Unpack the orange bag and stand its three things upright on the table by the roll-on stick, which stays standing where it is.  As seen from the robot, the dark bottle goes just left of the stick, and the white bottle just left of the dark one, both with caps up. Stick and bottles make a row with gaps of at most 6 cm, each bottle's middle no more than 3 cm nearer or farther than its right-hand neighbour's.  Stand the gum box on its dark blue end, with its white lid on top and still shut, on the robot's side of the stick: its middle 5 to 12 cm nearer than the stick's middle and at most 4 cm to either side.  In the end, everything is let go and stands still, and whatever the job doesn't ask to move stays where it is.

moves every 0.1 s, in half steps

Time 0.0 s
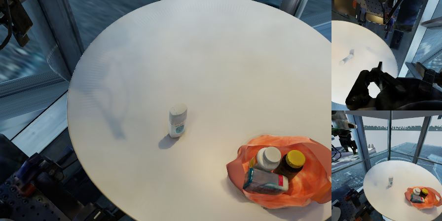C557 R424608358497600507408495538088e381539243

R522506495500494500474
R545514488500488500474
R565520485500486500477
R567520488500484498487
R565518487500484498500
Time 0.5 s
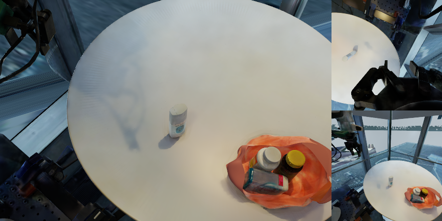C557 R437612355497600506404495527061e383538245

R567518486500484498500
R567520484498484500500
R565520485498484500500
R567518488500484498500
R567516488500484498500
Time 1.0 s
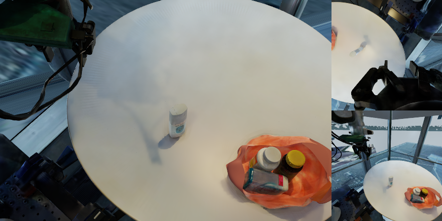C557 R452616352497600505401496513061e388535249

R565518483500484498500
R567516486500484500500
R567518486500484500500
R567518486498484500500
R567518488498484498500
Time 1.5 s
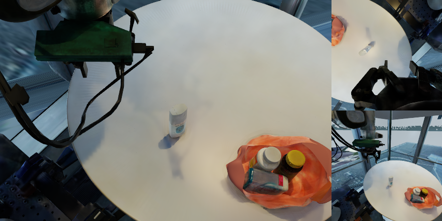C557 R471622347496600504400497497061e395532256

R567516488500484498500
R567516486500484498500
R567518484500484500500
R567518486498484500500
R567518488498484498500
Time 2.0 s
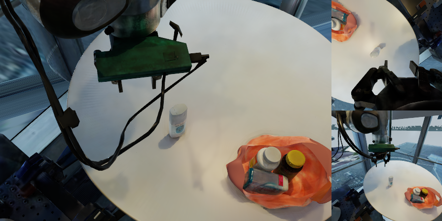C557 R486626343497600503401497483061e402530263

R567518488500484498500
R565518485500484500500
R567518484500484500500
R567516489500484500500
R565518487500484500500
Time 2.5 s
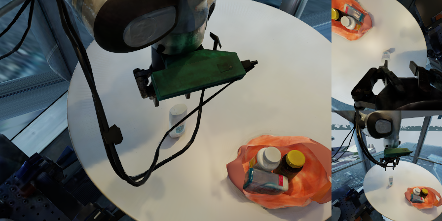C557 R505631339497600502406498467061e411530273

R565518485500484500500
R565518487500484498500
R567518489500484500500
R567518488500484500500
R567518488500484500500
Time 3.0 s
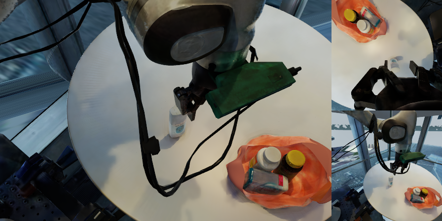C557 R522636335498600501412499453061e421532285

R565516487500486500500
R565516487500486500500
R567518486500484500500
R565518487500484500500
R567516488502484500500
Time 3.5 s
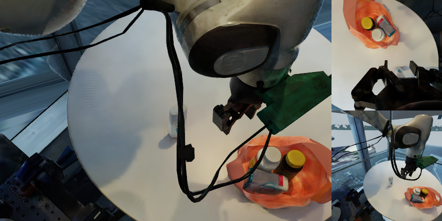C557 R539641331499600500419499441061e431537295

R567516488502484500500
R565520487500484500500
R563520489500484500500
R563520491500484500500
R565520487500484500500
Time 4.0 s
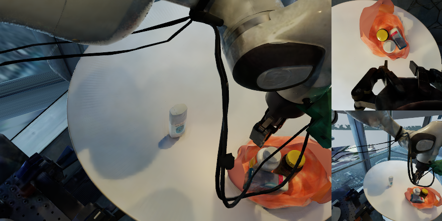C557 R556647327500600500429500429061e443546301

R565524487500484500500
R563526489500484500500
R538514494500490500500
R530512496502494500500
R528512497502492500500
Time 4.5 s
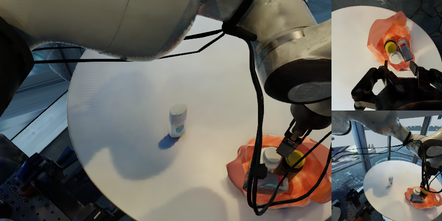C557 R568652324500600500437500422061e453554303

R536520492500492500500
R526516495
R516508503
R514506501
R516510497
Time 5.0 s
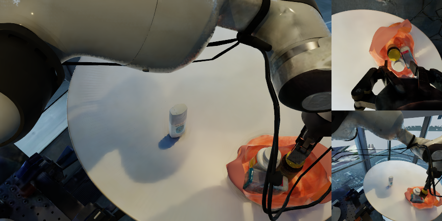C557 R573655323500600499439500421061e458558304

R514510499
R510508501
R512508499
R514510497
R510504499
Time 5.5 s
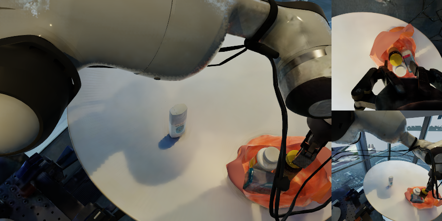C557 R576658322500600499439500421061e461562304

R502500502
hold
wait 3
R498518502
R498532502
R500538500
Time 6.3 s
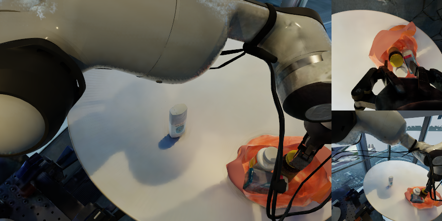C557 R576662322500600499439499421061e461563304

R502520500
R502512500
R500514502
R500520500
R502518500
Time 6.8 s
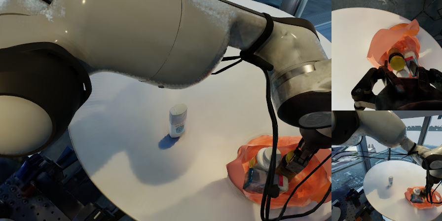C557 R576666322500600499439499421061e462564305

R502514500
R502514502
R502516500
R502510500
hold
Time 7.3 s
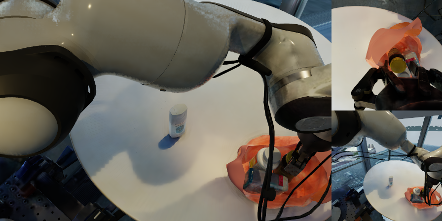C557 R576669322500600499439499421061e463565305

hold
hold
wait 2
R500500500500500500460
R500500500500500500460
R500500500500500500460
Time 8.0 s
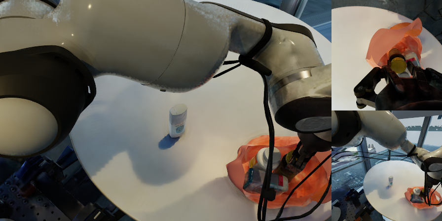C557 R576669322500600500439500421044e463565305

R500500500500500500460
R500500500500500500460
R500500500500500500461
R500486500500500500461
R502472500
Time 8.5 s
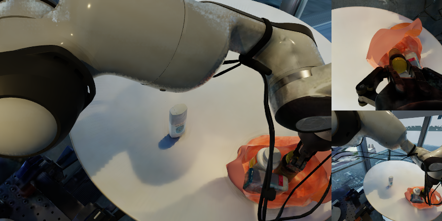C557 R576669322500600500439500421039e463565305

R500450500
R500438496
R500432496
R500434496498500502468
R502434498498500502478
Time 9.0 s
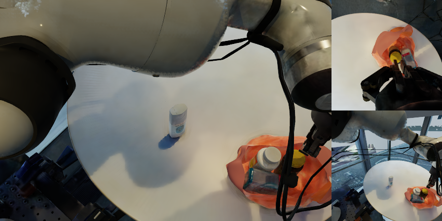C557 R577651323500600500440500420010e460560302

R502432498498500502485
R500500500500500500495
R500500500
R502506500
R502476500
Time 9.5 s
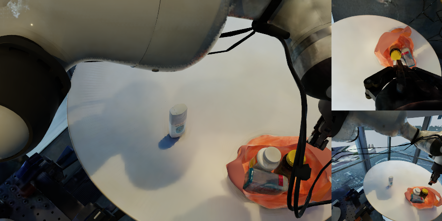C557 R577647323501600501440501420000e460560302

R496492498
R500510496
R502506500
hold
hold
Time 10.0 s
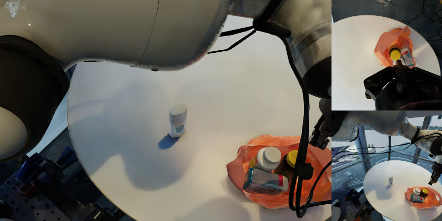C557 R577646323500600500440500420000e460560301

hold
hold
hold
R498508498500500500540
R498516498500500500540
R500528500500500500540
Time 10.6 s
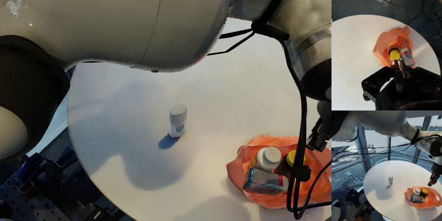C557 R576648322500600500439500420016e460560301

R502534502500500500540
R502542500500500500540
R500544500500500500532
R500544500502500500523
R500542502502500498514
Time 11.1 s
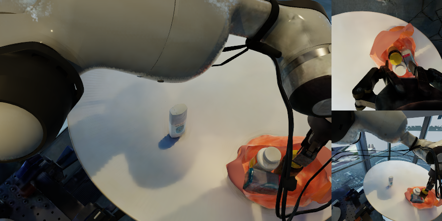C557 R576658322499600499439499421059e462562303

R502526500502500498505
R500522502
R502522502
R502530502
R502520502
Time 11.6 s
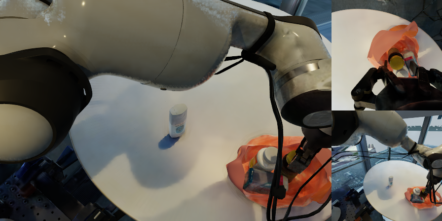C557 R576665322500600499439499421062e463564303

R502512502
R500510502
R500516502
R502518502
R502516502
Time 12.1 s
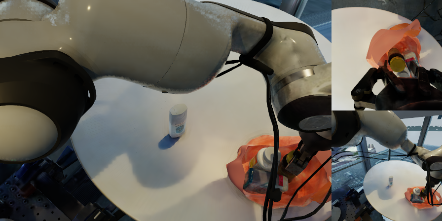C557 R576668322500600499439499421062e463565303

R502512500
R502506500
hold
hold
hold
hold
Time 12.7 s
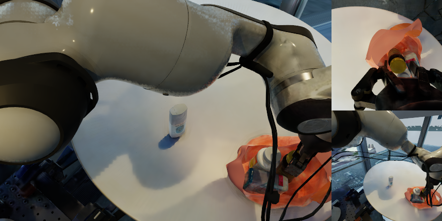C557 R576669322500600500439500421062e464565303

hold
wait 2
R502502502500500500460
R502502504500500500460
R502502502500500500460
R500502500500500500460
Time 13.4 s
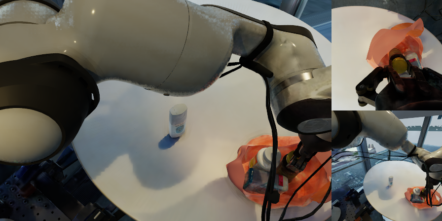C557 R576670323500600500439500420040e464566303

R500500500500500500460
R500500500500500500461
R500500500500500500461
R500486500500500500461
R500472500
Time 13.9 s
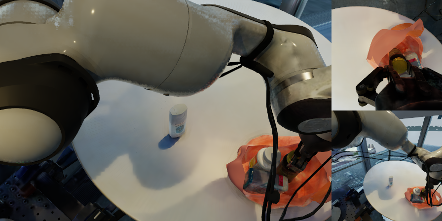C557 R577668323500600500439500420039e463565303

R500450498
R500438496
R500432498
R500430498
R500430498
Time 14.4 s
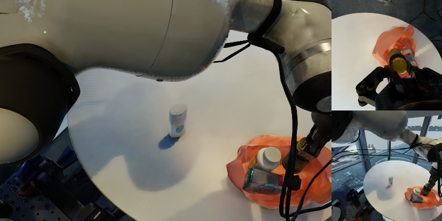C557 R577652323500600501440501420039e461561301

R502430496
R492432502
R482434507
R463446516
R451458521
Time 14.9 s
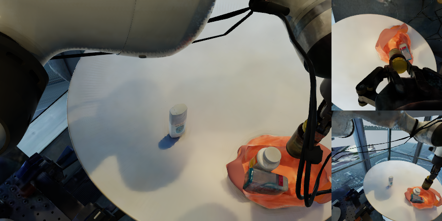C557 R573636325500600501440500420039e456555300

R440474527
R439480527
R437488527
R437494527
R438498529
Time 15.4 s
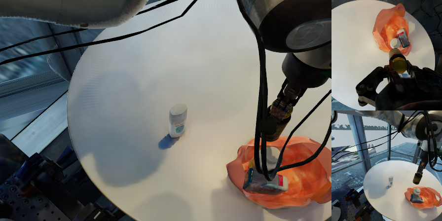C557 R557632334500600500440500420039e443545298

R438498529
R437498527
R437498527
R437500527
R438502529
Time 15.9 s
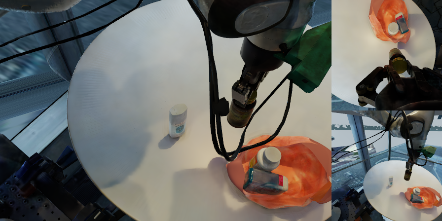C557 R540632342500600500440500420039e433538295

R438500529
R439498527
R437498527
R437500527
R438500529
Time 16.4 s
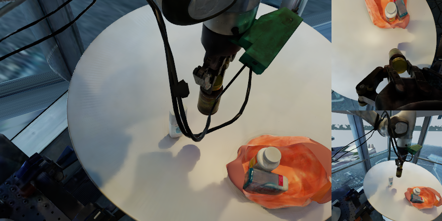C557 R524632350500600500440500420039e424534291

R439500527
R439500527
R439500527
R438500529
R438500529
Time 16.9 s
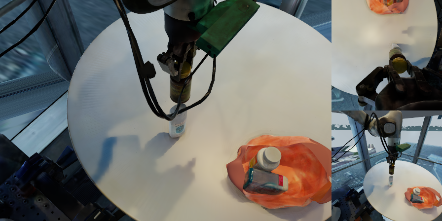C557 R508632359500600500440500420039e417532287

R440508527
R443514525
R451534521
R457546520
R473560513
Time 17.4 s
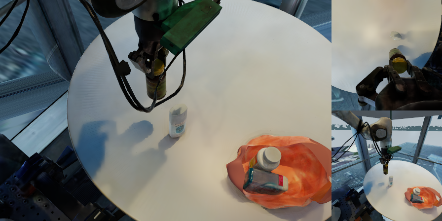C557 R494639365500600500440500420039e414531287

R486564507
R496568502
R498568502
R500538502
R500532502
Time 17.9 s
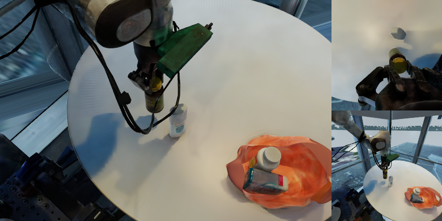C557 R493654366500600500439500420039e418533292

R498530500
R500542500
R502530502
R500518502
R498514500
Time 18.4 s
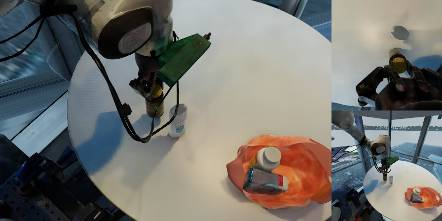C557 R493662366500600500439500420039e420534295

R498518500
R500518500
R500514500
R500514500
R500514500
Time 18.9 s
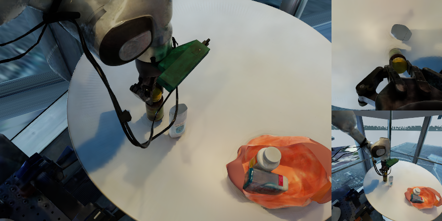C557 R493666366500600500439500420039e421535297

R500510500
hold
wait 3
R500504500
R500510500
R500512500
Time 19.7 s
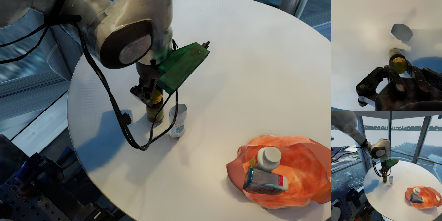C557 R493668366500600500439500420039e422535298

R500514500
R500514500
R500512500
R500514500
R500518500
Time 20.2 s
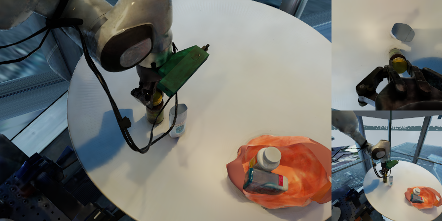C557 R493669366500600500439500420039e423535299

R500500500
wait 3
R500500500500500500523
R500500500500500500523
R500482500500500500523
R500464500500500500516
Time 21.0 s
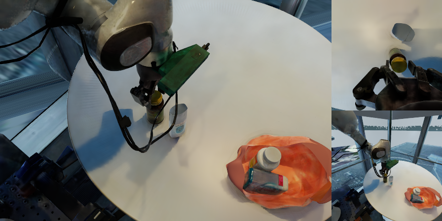C557 R493667366500600500439500420058e422535298

R510444493500500500507
R519440485
R539456474
R550470469
R560490465
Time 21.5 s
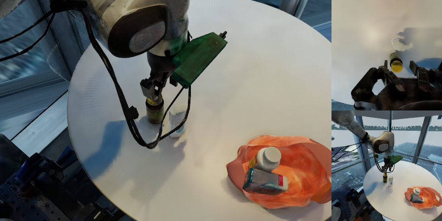C557 R502656360500600501439501421062e421533293

R560498467
R560506471
R560506469
R560506467
R560506467
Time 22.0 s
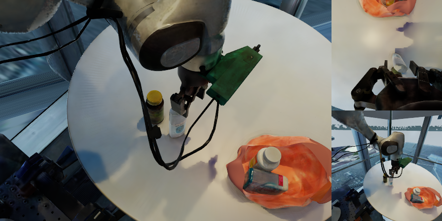C557 R518656351500600500439500421062e427536295

R560506469
R560508469
R560506469
R560506469
R560506469
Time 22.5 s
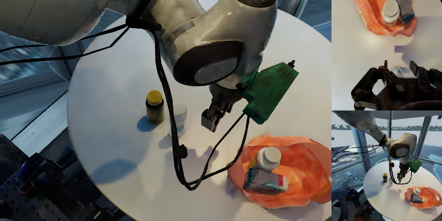C557 R533658342500600500439500421062e435540297

R560506469
R562506469
R562506469
R560508469
R558508469
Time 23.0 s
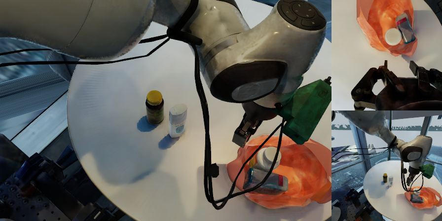C557 R549660333500600500439500421062e444545299

R535504482
R531504486
R531506488
R537508480
R525508487500500502500
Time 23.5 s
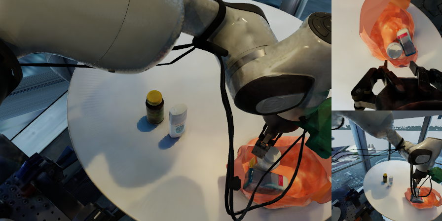C557 R558661328500600500439500421062e450550299

R516504495
R516504495
R519506491
R514504493
R512502497
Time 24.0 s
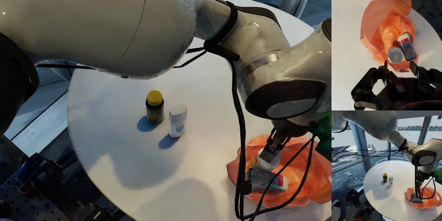C557 R561662327500600500439500421062e453552300

R512504495
R514506493
R510504497
R504502500
hold
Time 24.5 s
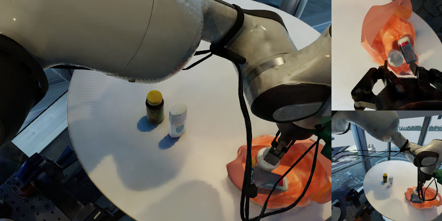C557 R563663325499600500439500421062e455554300

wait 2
R500514502502500506500
R498526502503500510500
R504528502503500512500
R504514500502500506500
R502506502502500504500
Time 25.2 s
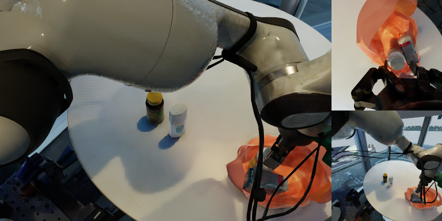C557 R563668326492600502439497421062e459558300

R498510504
R500516502502500504500
R502516502
R502514500502500504500
R500510500
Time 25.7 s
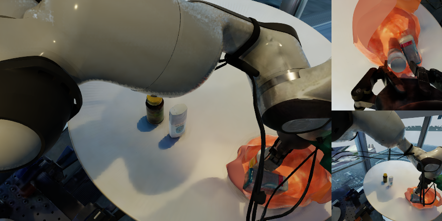C557 R563671326489599503439496421062e461560300

R502506500
hold
hold
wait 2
R502500500500500500460
R502500500500500500460
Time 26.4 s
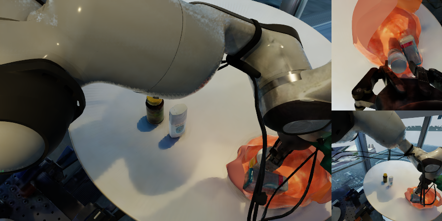C557 R563672326489599503439496421054e461560300

R502500500500500500460
R500500500500500502460
R500500500500500502460
R500500500500500500461
R500500500500500500461
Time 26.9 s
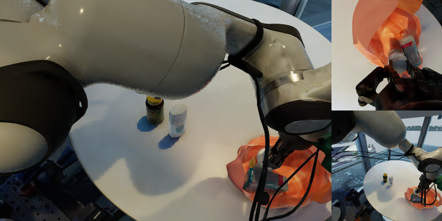C557 R563672326489599503439496421039e462561300

hold
R498486502
R498472502
R500450500
R500440498
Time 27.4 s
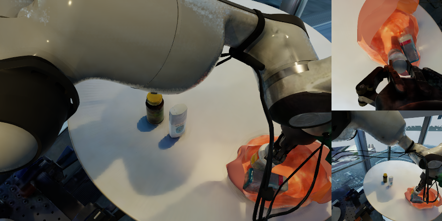C557 R563665326489599504439496421039e460558299

R498434498
R496432500498500498490
R488432503
R480436509
R469444514498500498490
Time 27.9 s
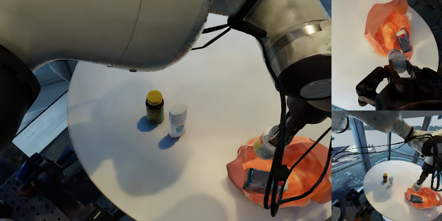C557 R560648328490599504440497420039e454552297

R465450518
R453458524
R451464525498502498490
R446476527
R444482531498500496490
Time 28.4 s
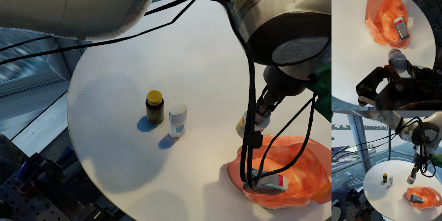C557 R548638336491600503439497421039e443543296

R442488531
R442490531
R444496531498502498490
R444498531496500496490
R442500533
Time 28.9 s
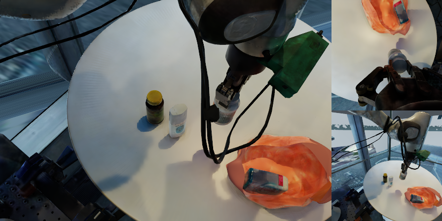C557 R533637345493600502440497420039e433538294

R442498531
R444500529500502496490
R444500531
R442500533
R444498533498500498490
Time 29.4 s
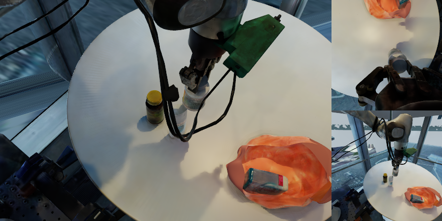C557 R517636354494600502439498421039e424534291

R446500531
R442500533498502496490
R444498531
R444498531498500496490
R446500531
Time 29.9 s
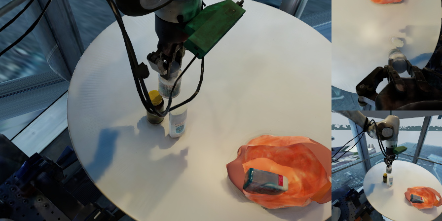C557 R502636363496600501439498421039e418532289

R444500533
R444500533500502496490
R444500533
R444508531498500496490
R448514531
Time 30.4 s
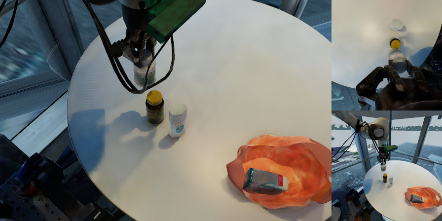C557 R487638373498600500439499421039e413531288

R454530528
R459540526500500496490
R471554518
R479560515
R494566508
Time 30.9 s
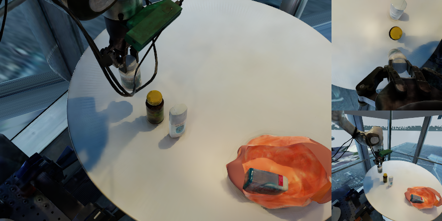C557 R477650378499600500439500420039e413532291

R500564506
R502538502
R502530502
R502530500
R502540500
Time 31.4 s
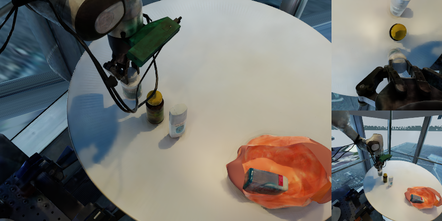C557 R477662378499600500439500420039e417533296

R502530502
R502516502
R502514500
R502518500
R502516502
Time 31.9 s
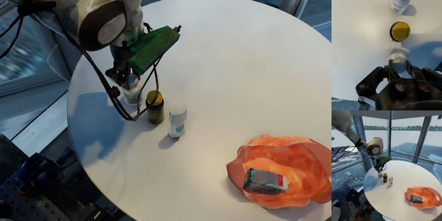C557 R477667378499600500439500420039e419535299

R502514500
R502514500
R502516500
R502508502
hold
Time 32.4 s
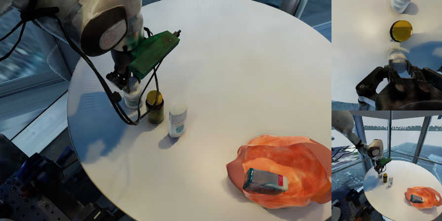C557 R477670378499600500439500420039e421535301

hold
hold
hold
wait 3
R502506500
R502512500
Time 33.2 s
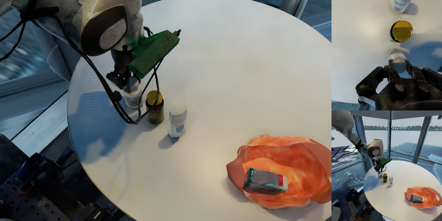C557 R477670378500600500439500421039e421536301

R500514500
R500514500
R500514500
R500512500
R500514500
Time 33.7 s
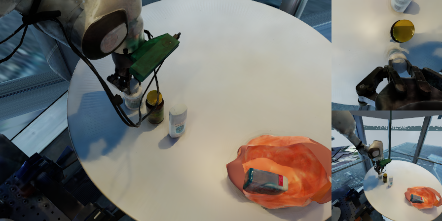C557 R477672378500600500439500421039e422536302

R500500500
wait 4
R500500500500500500523
R500500500500500500523
R500482500500500500523
R500466500500500500516
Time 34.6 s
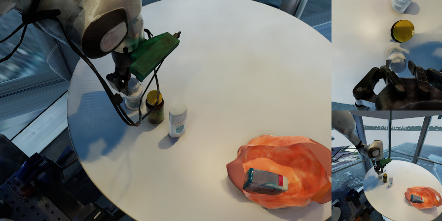C557 R478670378500600500439500421059e421536301

R502444496500500500507
R504436494
R519444483502500502500
R533454474502498506500
R548476462504498506500
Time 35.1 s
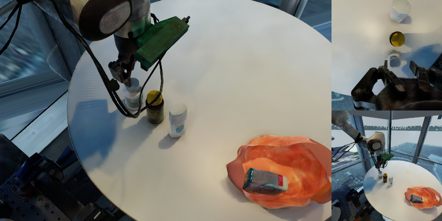C557 R483657374499600501439500420062e417533294

R550484465504498506500
R550496463504498506500
R550500463504498506500
R554506463504496506500
R552508463506496506500
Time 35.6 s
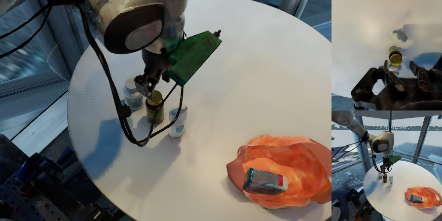C557 R497656363494600504441500419062e421533292

R552504465506498506500
R552504463504498506500
R552504463504498506500
R554506465504498506500
R554506463506498506500
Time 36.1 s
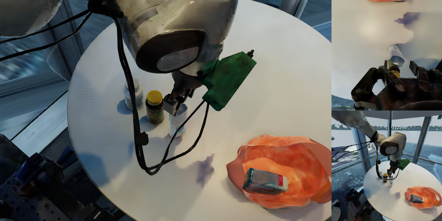C557 R510657353490599507442499419062e427535293

R554504465506498506500
R554504465506498506500
R554504465504496506500
R554506465504496506500
R554506463504498506500
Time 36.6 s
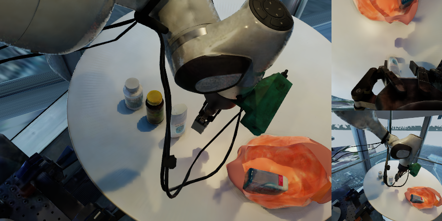C557 R525658342484598510444499417062e436539294

R554504463506498506500
R554504465506498506500
R554504465506498506500
R554506463504498506500
R556504463504498506500
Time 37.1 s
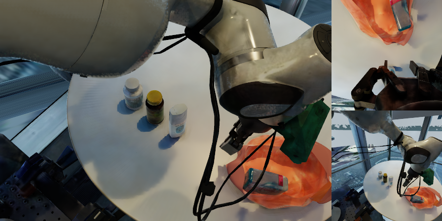C557 R539659331479597513445499417062e447545294

R556504465506498506500
R556506465506498506500
R554508463506498506500
R554510465504498504500
R554512467506498504500
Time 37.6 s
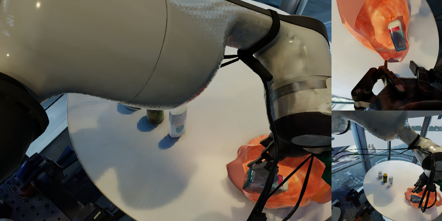C557 R553661321474595515446499416062e458555292

R533510482
R527512485504498504500
R525514487
R531516482504498504500
R523514485
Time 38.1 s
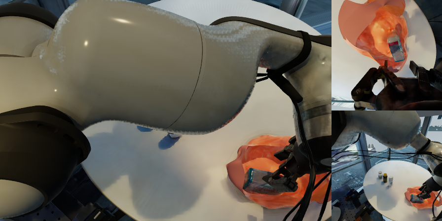C557 R560665315471594517447499415062e466562291

R516508493
R512508497
R510512495
R512514493
R510510495
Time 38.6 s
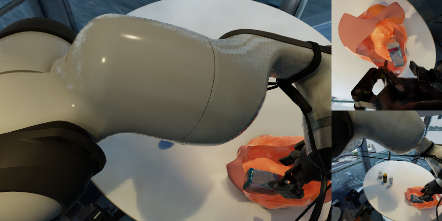C557 R563667313471594517447499415062e469566290

R510508497
R510510497
R508508498
R504504500e507508486
Re505502488
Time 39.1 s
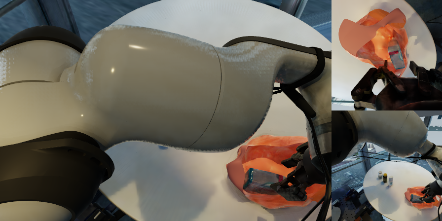C557 R564668313471594517447499415062e470568289

hold
hold
hold
hold
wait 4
R496510502500486502500
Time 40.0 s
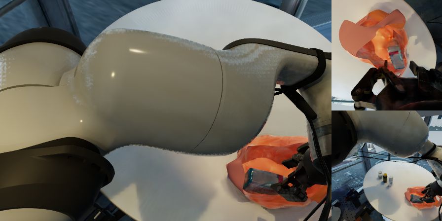C557 R565668313471594518447500415062e470568288

R492520504500472502500
R494526502498468500500
R496524502500468500500
R494522500500470500500
R494524500498474500500e511514489
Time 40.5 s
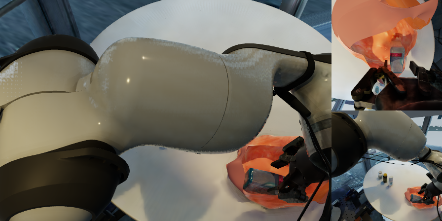C557 R562675314466594509475500403062e472573290

R496516500498484500500e507508482
R498510500
R498510498
R496516504
R496514504e503502484
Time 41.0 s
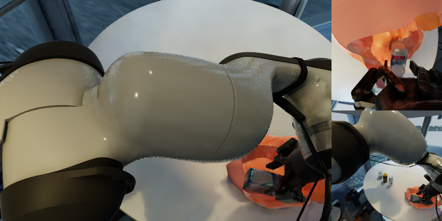C557 R561679314466594507480500402062e474574288

R496512500e503500478
R496512498
R498510498
R500504504
hold
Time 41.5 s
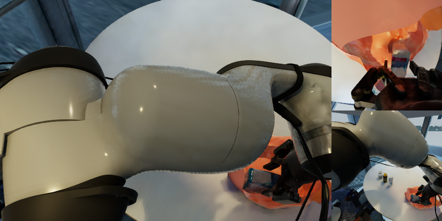C557 R561681315466594507480500402062e474574285

R500498496
hold
hold
hold
hold
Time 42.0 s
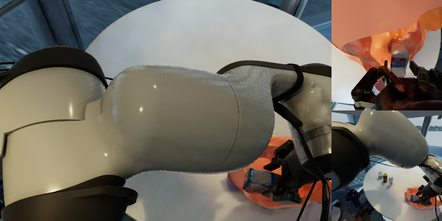C557 R561681314466594507480500402062e474574285

R500498500500500500460
R500500500500500500460
R500500500500500500460
R500500500500500500460
R500500500500500500460e503502480
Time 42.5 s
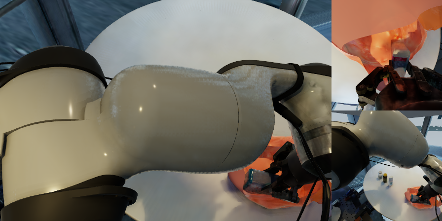C557 R561681314466594507480500402039e474574285

R500500500500500500461e503502476
R502500498500500500461
hold
R502488506
R502474502
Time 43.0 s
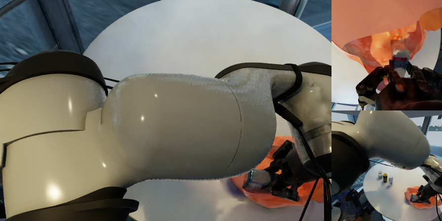C557 R561681315466594506480499402039e474574283

R504452494e497490474
R504438496e495486474
R508430494
R506430494
R498430502498500492490
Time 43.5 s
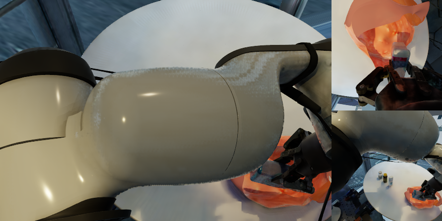C557 R562666314466594507480500402039e473571281

R492430502495502482490
R470440504493502472490
R454452508490502465490e403388479
R439472509490502463490e393396484
R437482511490500463490
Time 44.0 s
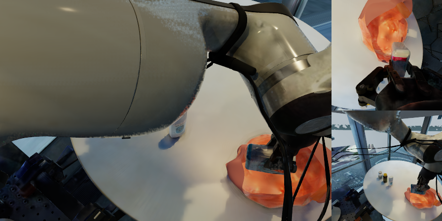C557 R554651317493600501478499402039e451546279

R435492513490500463490
R435498517490500463490
R433504516490500463490
R435506515490500461490
R435508517488500461490
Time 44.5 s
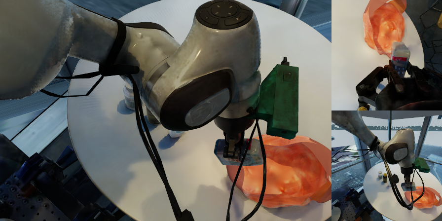C557 R537651321526596493476499403039e426533282

R435510519488500463490
R437508517488500463490
R439506517490500461490
R435508517490500461490
R437508519488500461490
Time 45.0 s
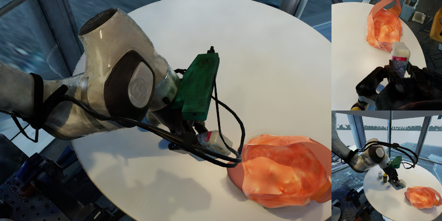C557 R520653326555582484474499403039e411530283

R439512519488500461490
R441514519490500461490
R443520521490498461490
R445522521490498461490
R449528525490500461490
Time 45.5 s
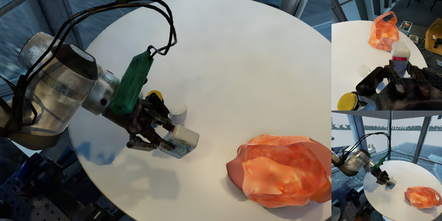C557 R505658330578558477472499404039e407531288

R451534525490500461490
R456542528490498461490
R463544526492498464490
R483526521497498478490
R491522526499496486490
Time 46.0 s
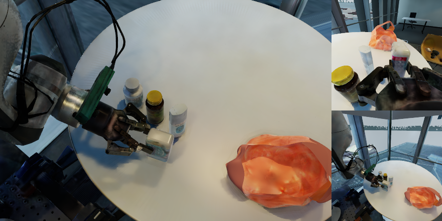C557 R495668333590534471470498405039e431539299

R491518524499496486490
R481528523499496484490e555546555
R489524521501498490490e536536544
R499508522504496494490
R495508518
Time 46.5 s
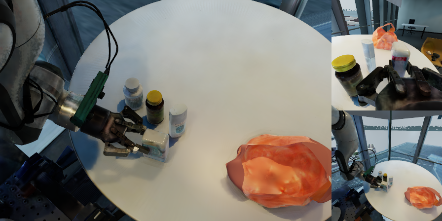C557 R492674335592526471470499405039e440546308

R493514516
R497512518
R499508520
R497508520
R495510518
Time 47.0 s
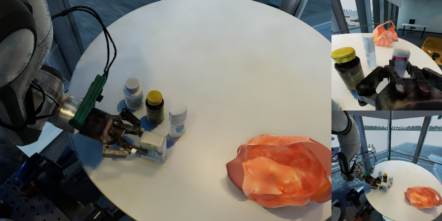C557 R491677336592526471470499405039e443549311

R497506516
R499500516
R501496516
R501496516
R501496514
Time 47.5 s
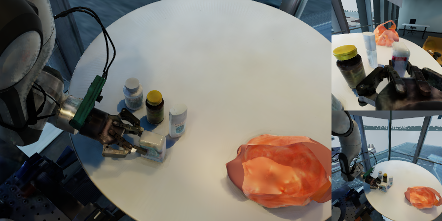C557 R490678337592526472471500404039e443551312

R500496508
R500498504
hold
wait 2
R500506502
R500512500
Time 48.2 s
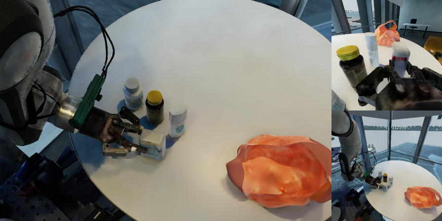C557 R490678338593526473472500404039e444551311

R500512500
R502512502
R502512504
R500514502
R500500500
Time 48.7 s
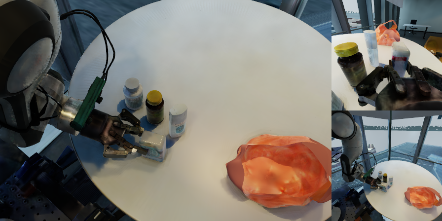C557 R491680338593525473472500404039e446553313

R500500500500500500490
hold
hold
hold
hold
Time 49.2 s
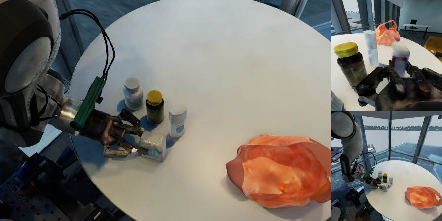C557 R491680338593525473472500404039e445553313

hold
R500502500500500500540
R500500500500500500540
R500500500500500500540
R500500500500500500540
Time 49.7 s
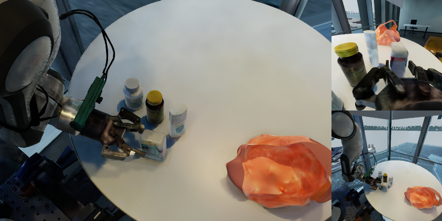C557 R491680338593525473472501404060e445553313

R484496505500500500532
R470492508500500500523
R451480513500500500514
R447470511500500500505
R457454510
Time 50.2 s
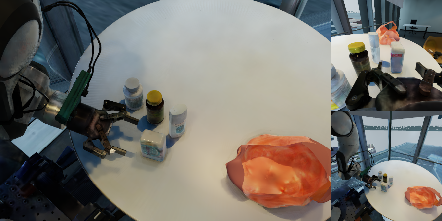C557 R481675341593525473472501404087e440550314

R470442506
R482438503
R486436499
R490442497
R492446498
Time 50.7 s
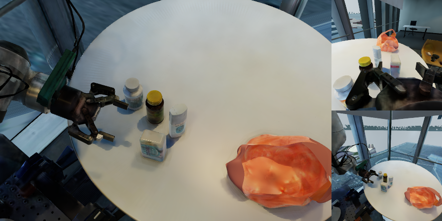C557 R477661342593524473472501404087e426539305

R496472496
R500492496
R502506496
hold
hold
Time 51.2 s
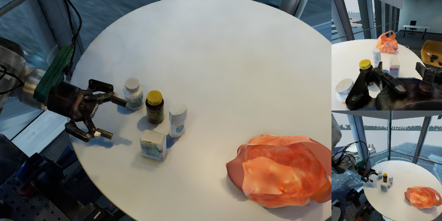C557 R476657342593525473472501404087e420536302

hold
hold
hold
hold
hold
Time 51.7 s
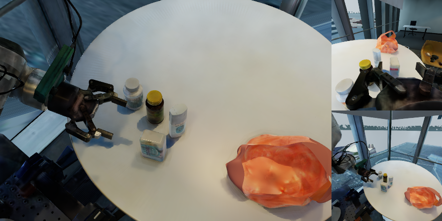C557 R477657342593525473472501404087e420536302

hold
hold
hold
hold
hold
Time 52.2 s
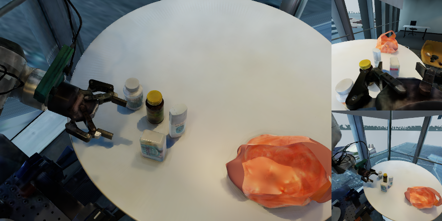C557 R477657342593525473472501404087e420536302

done
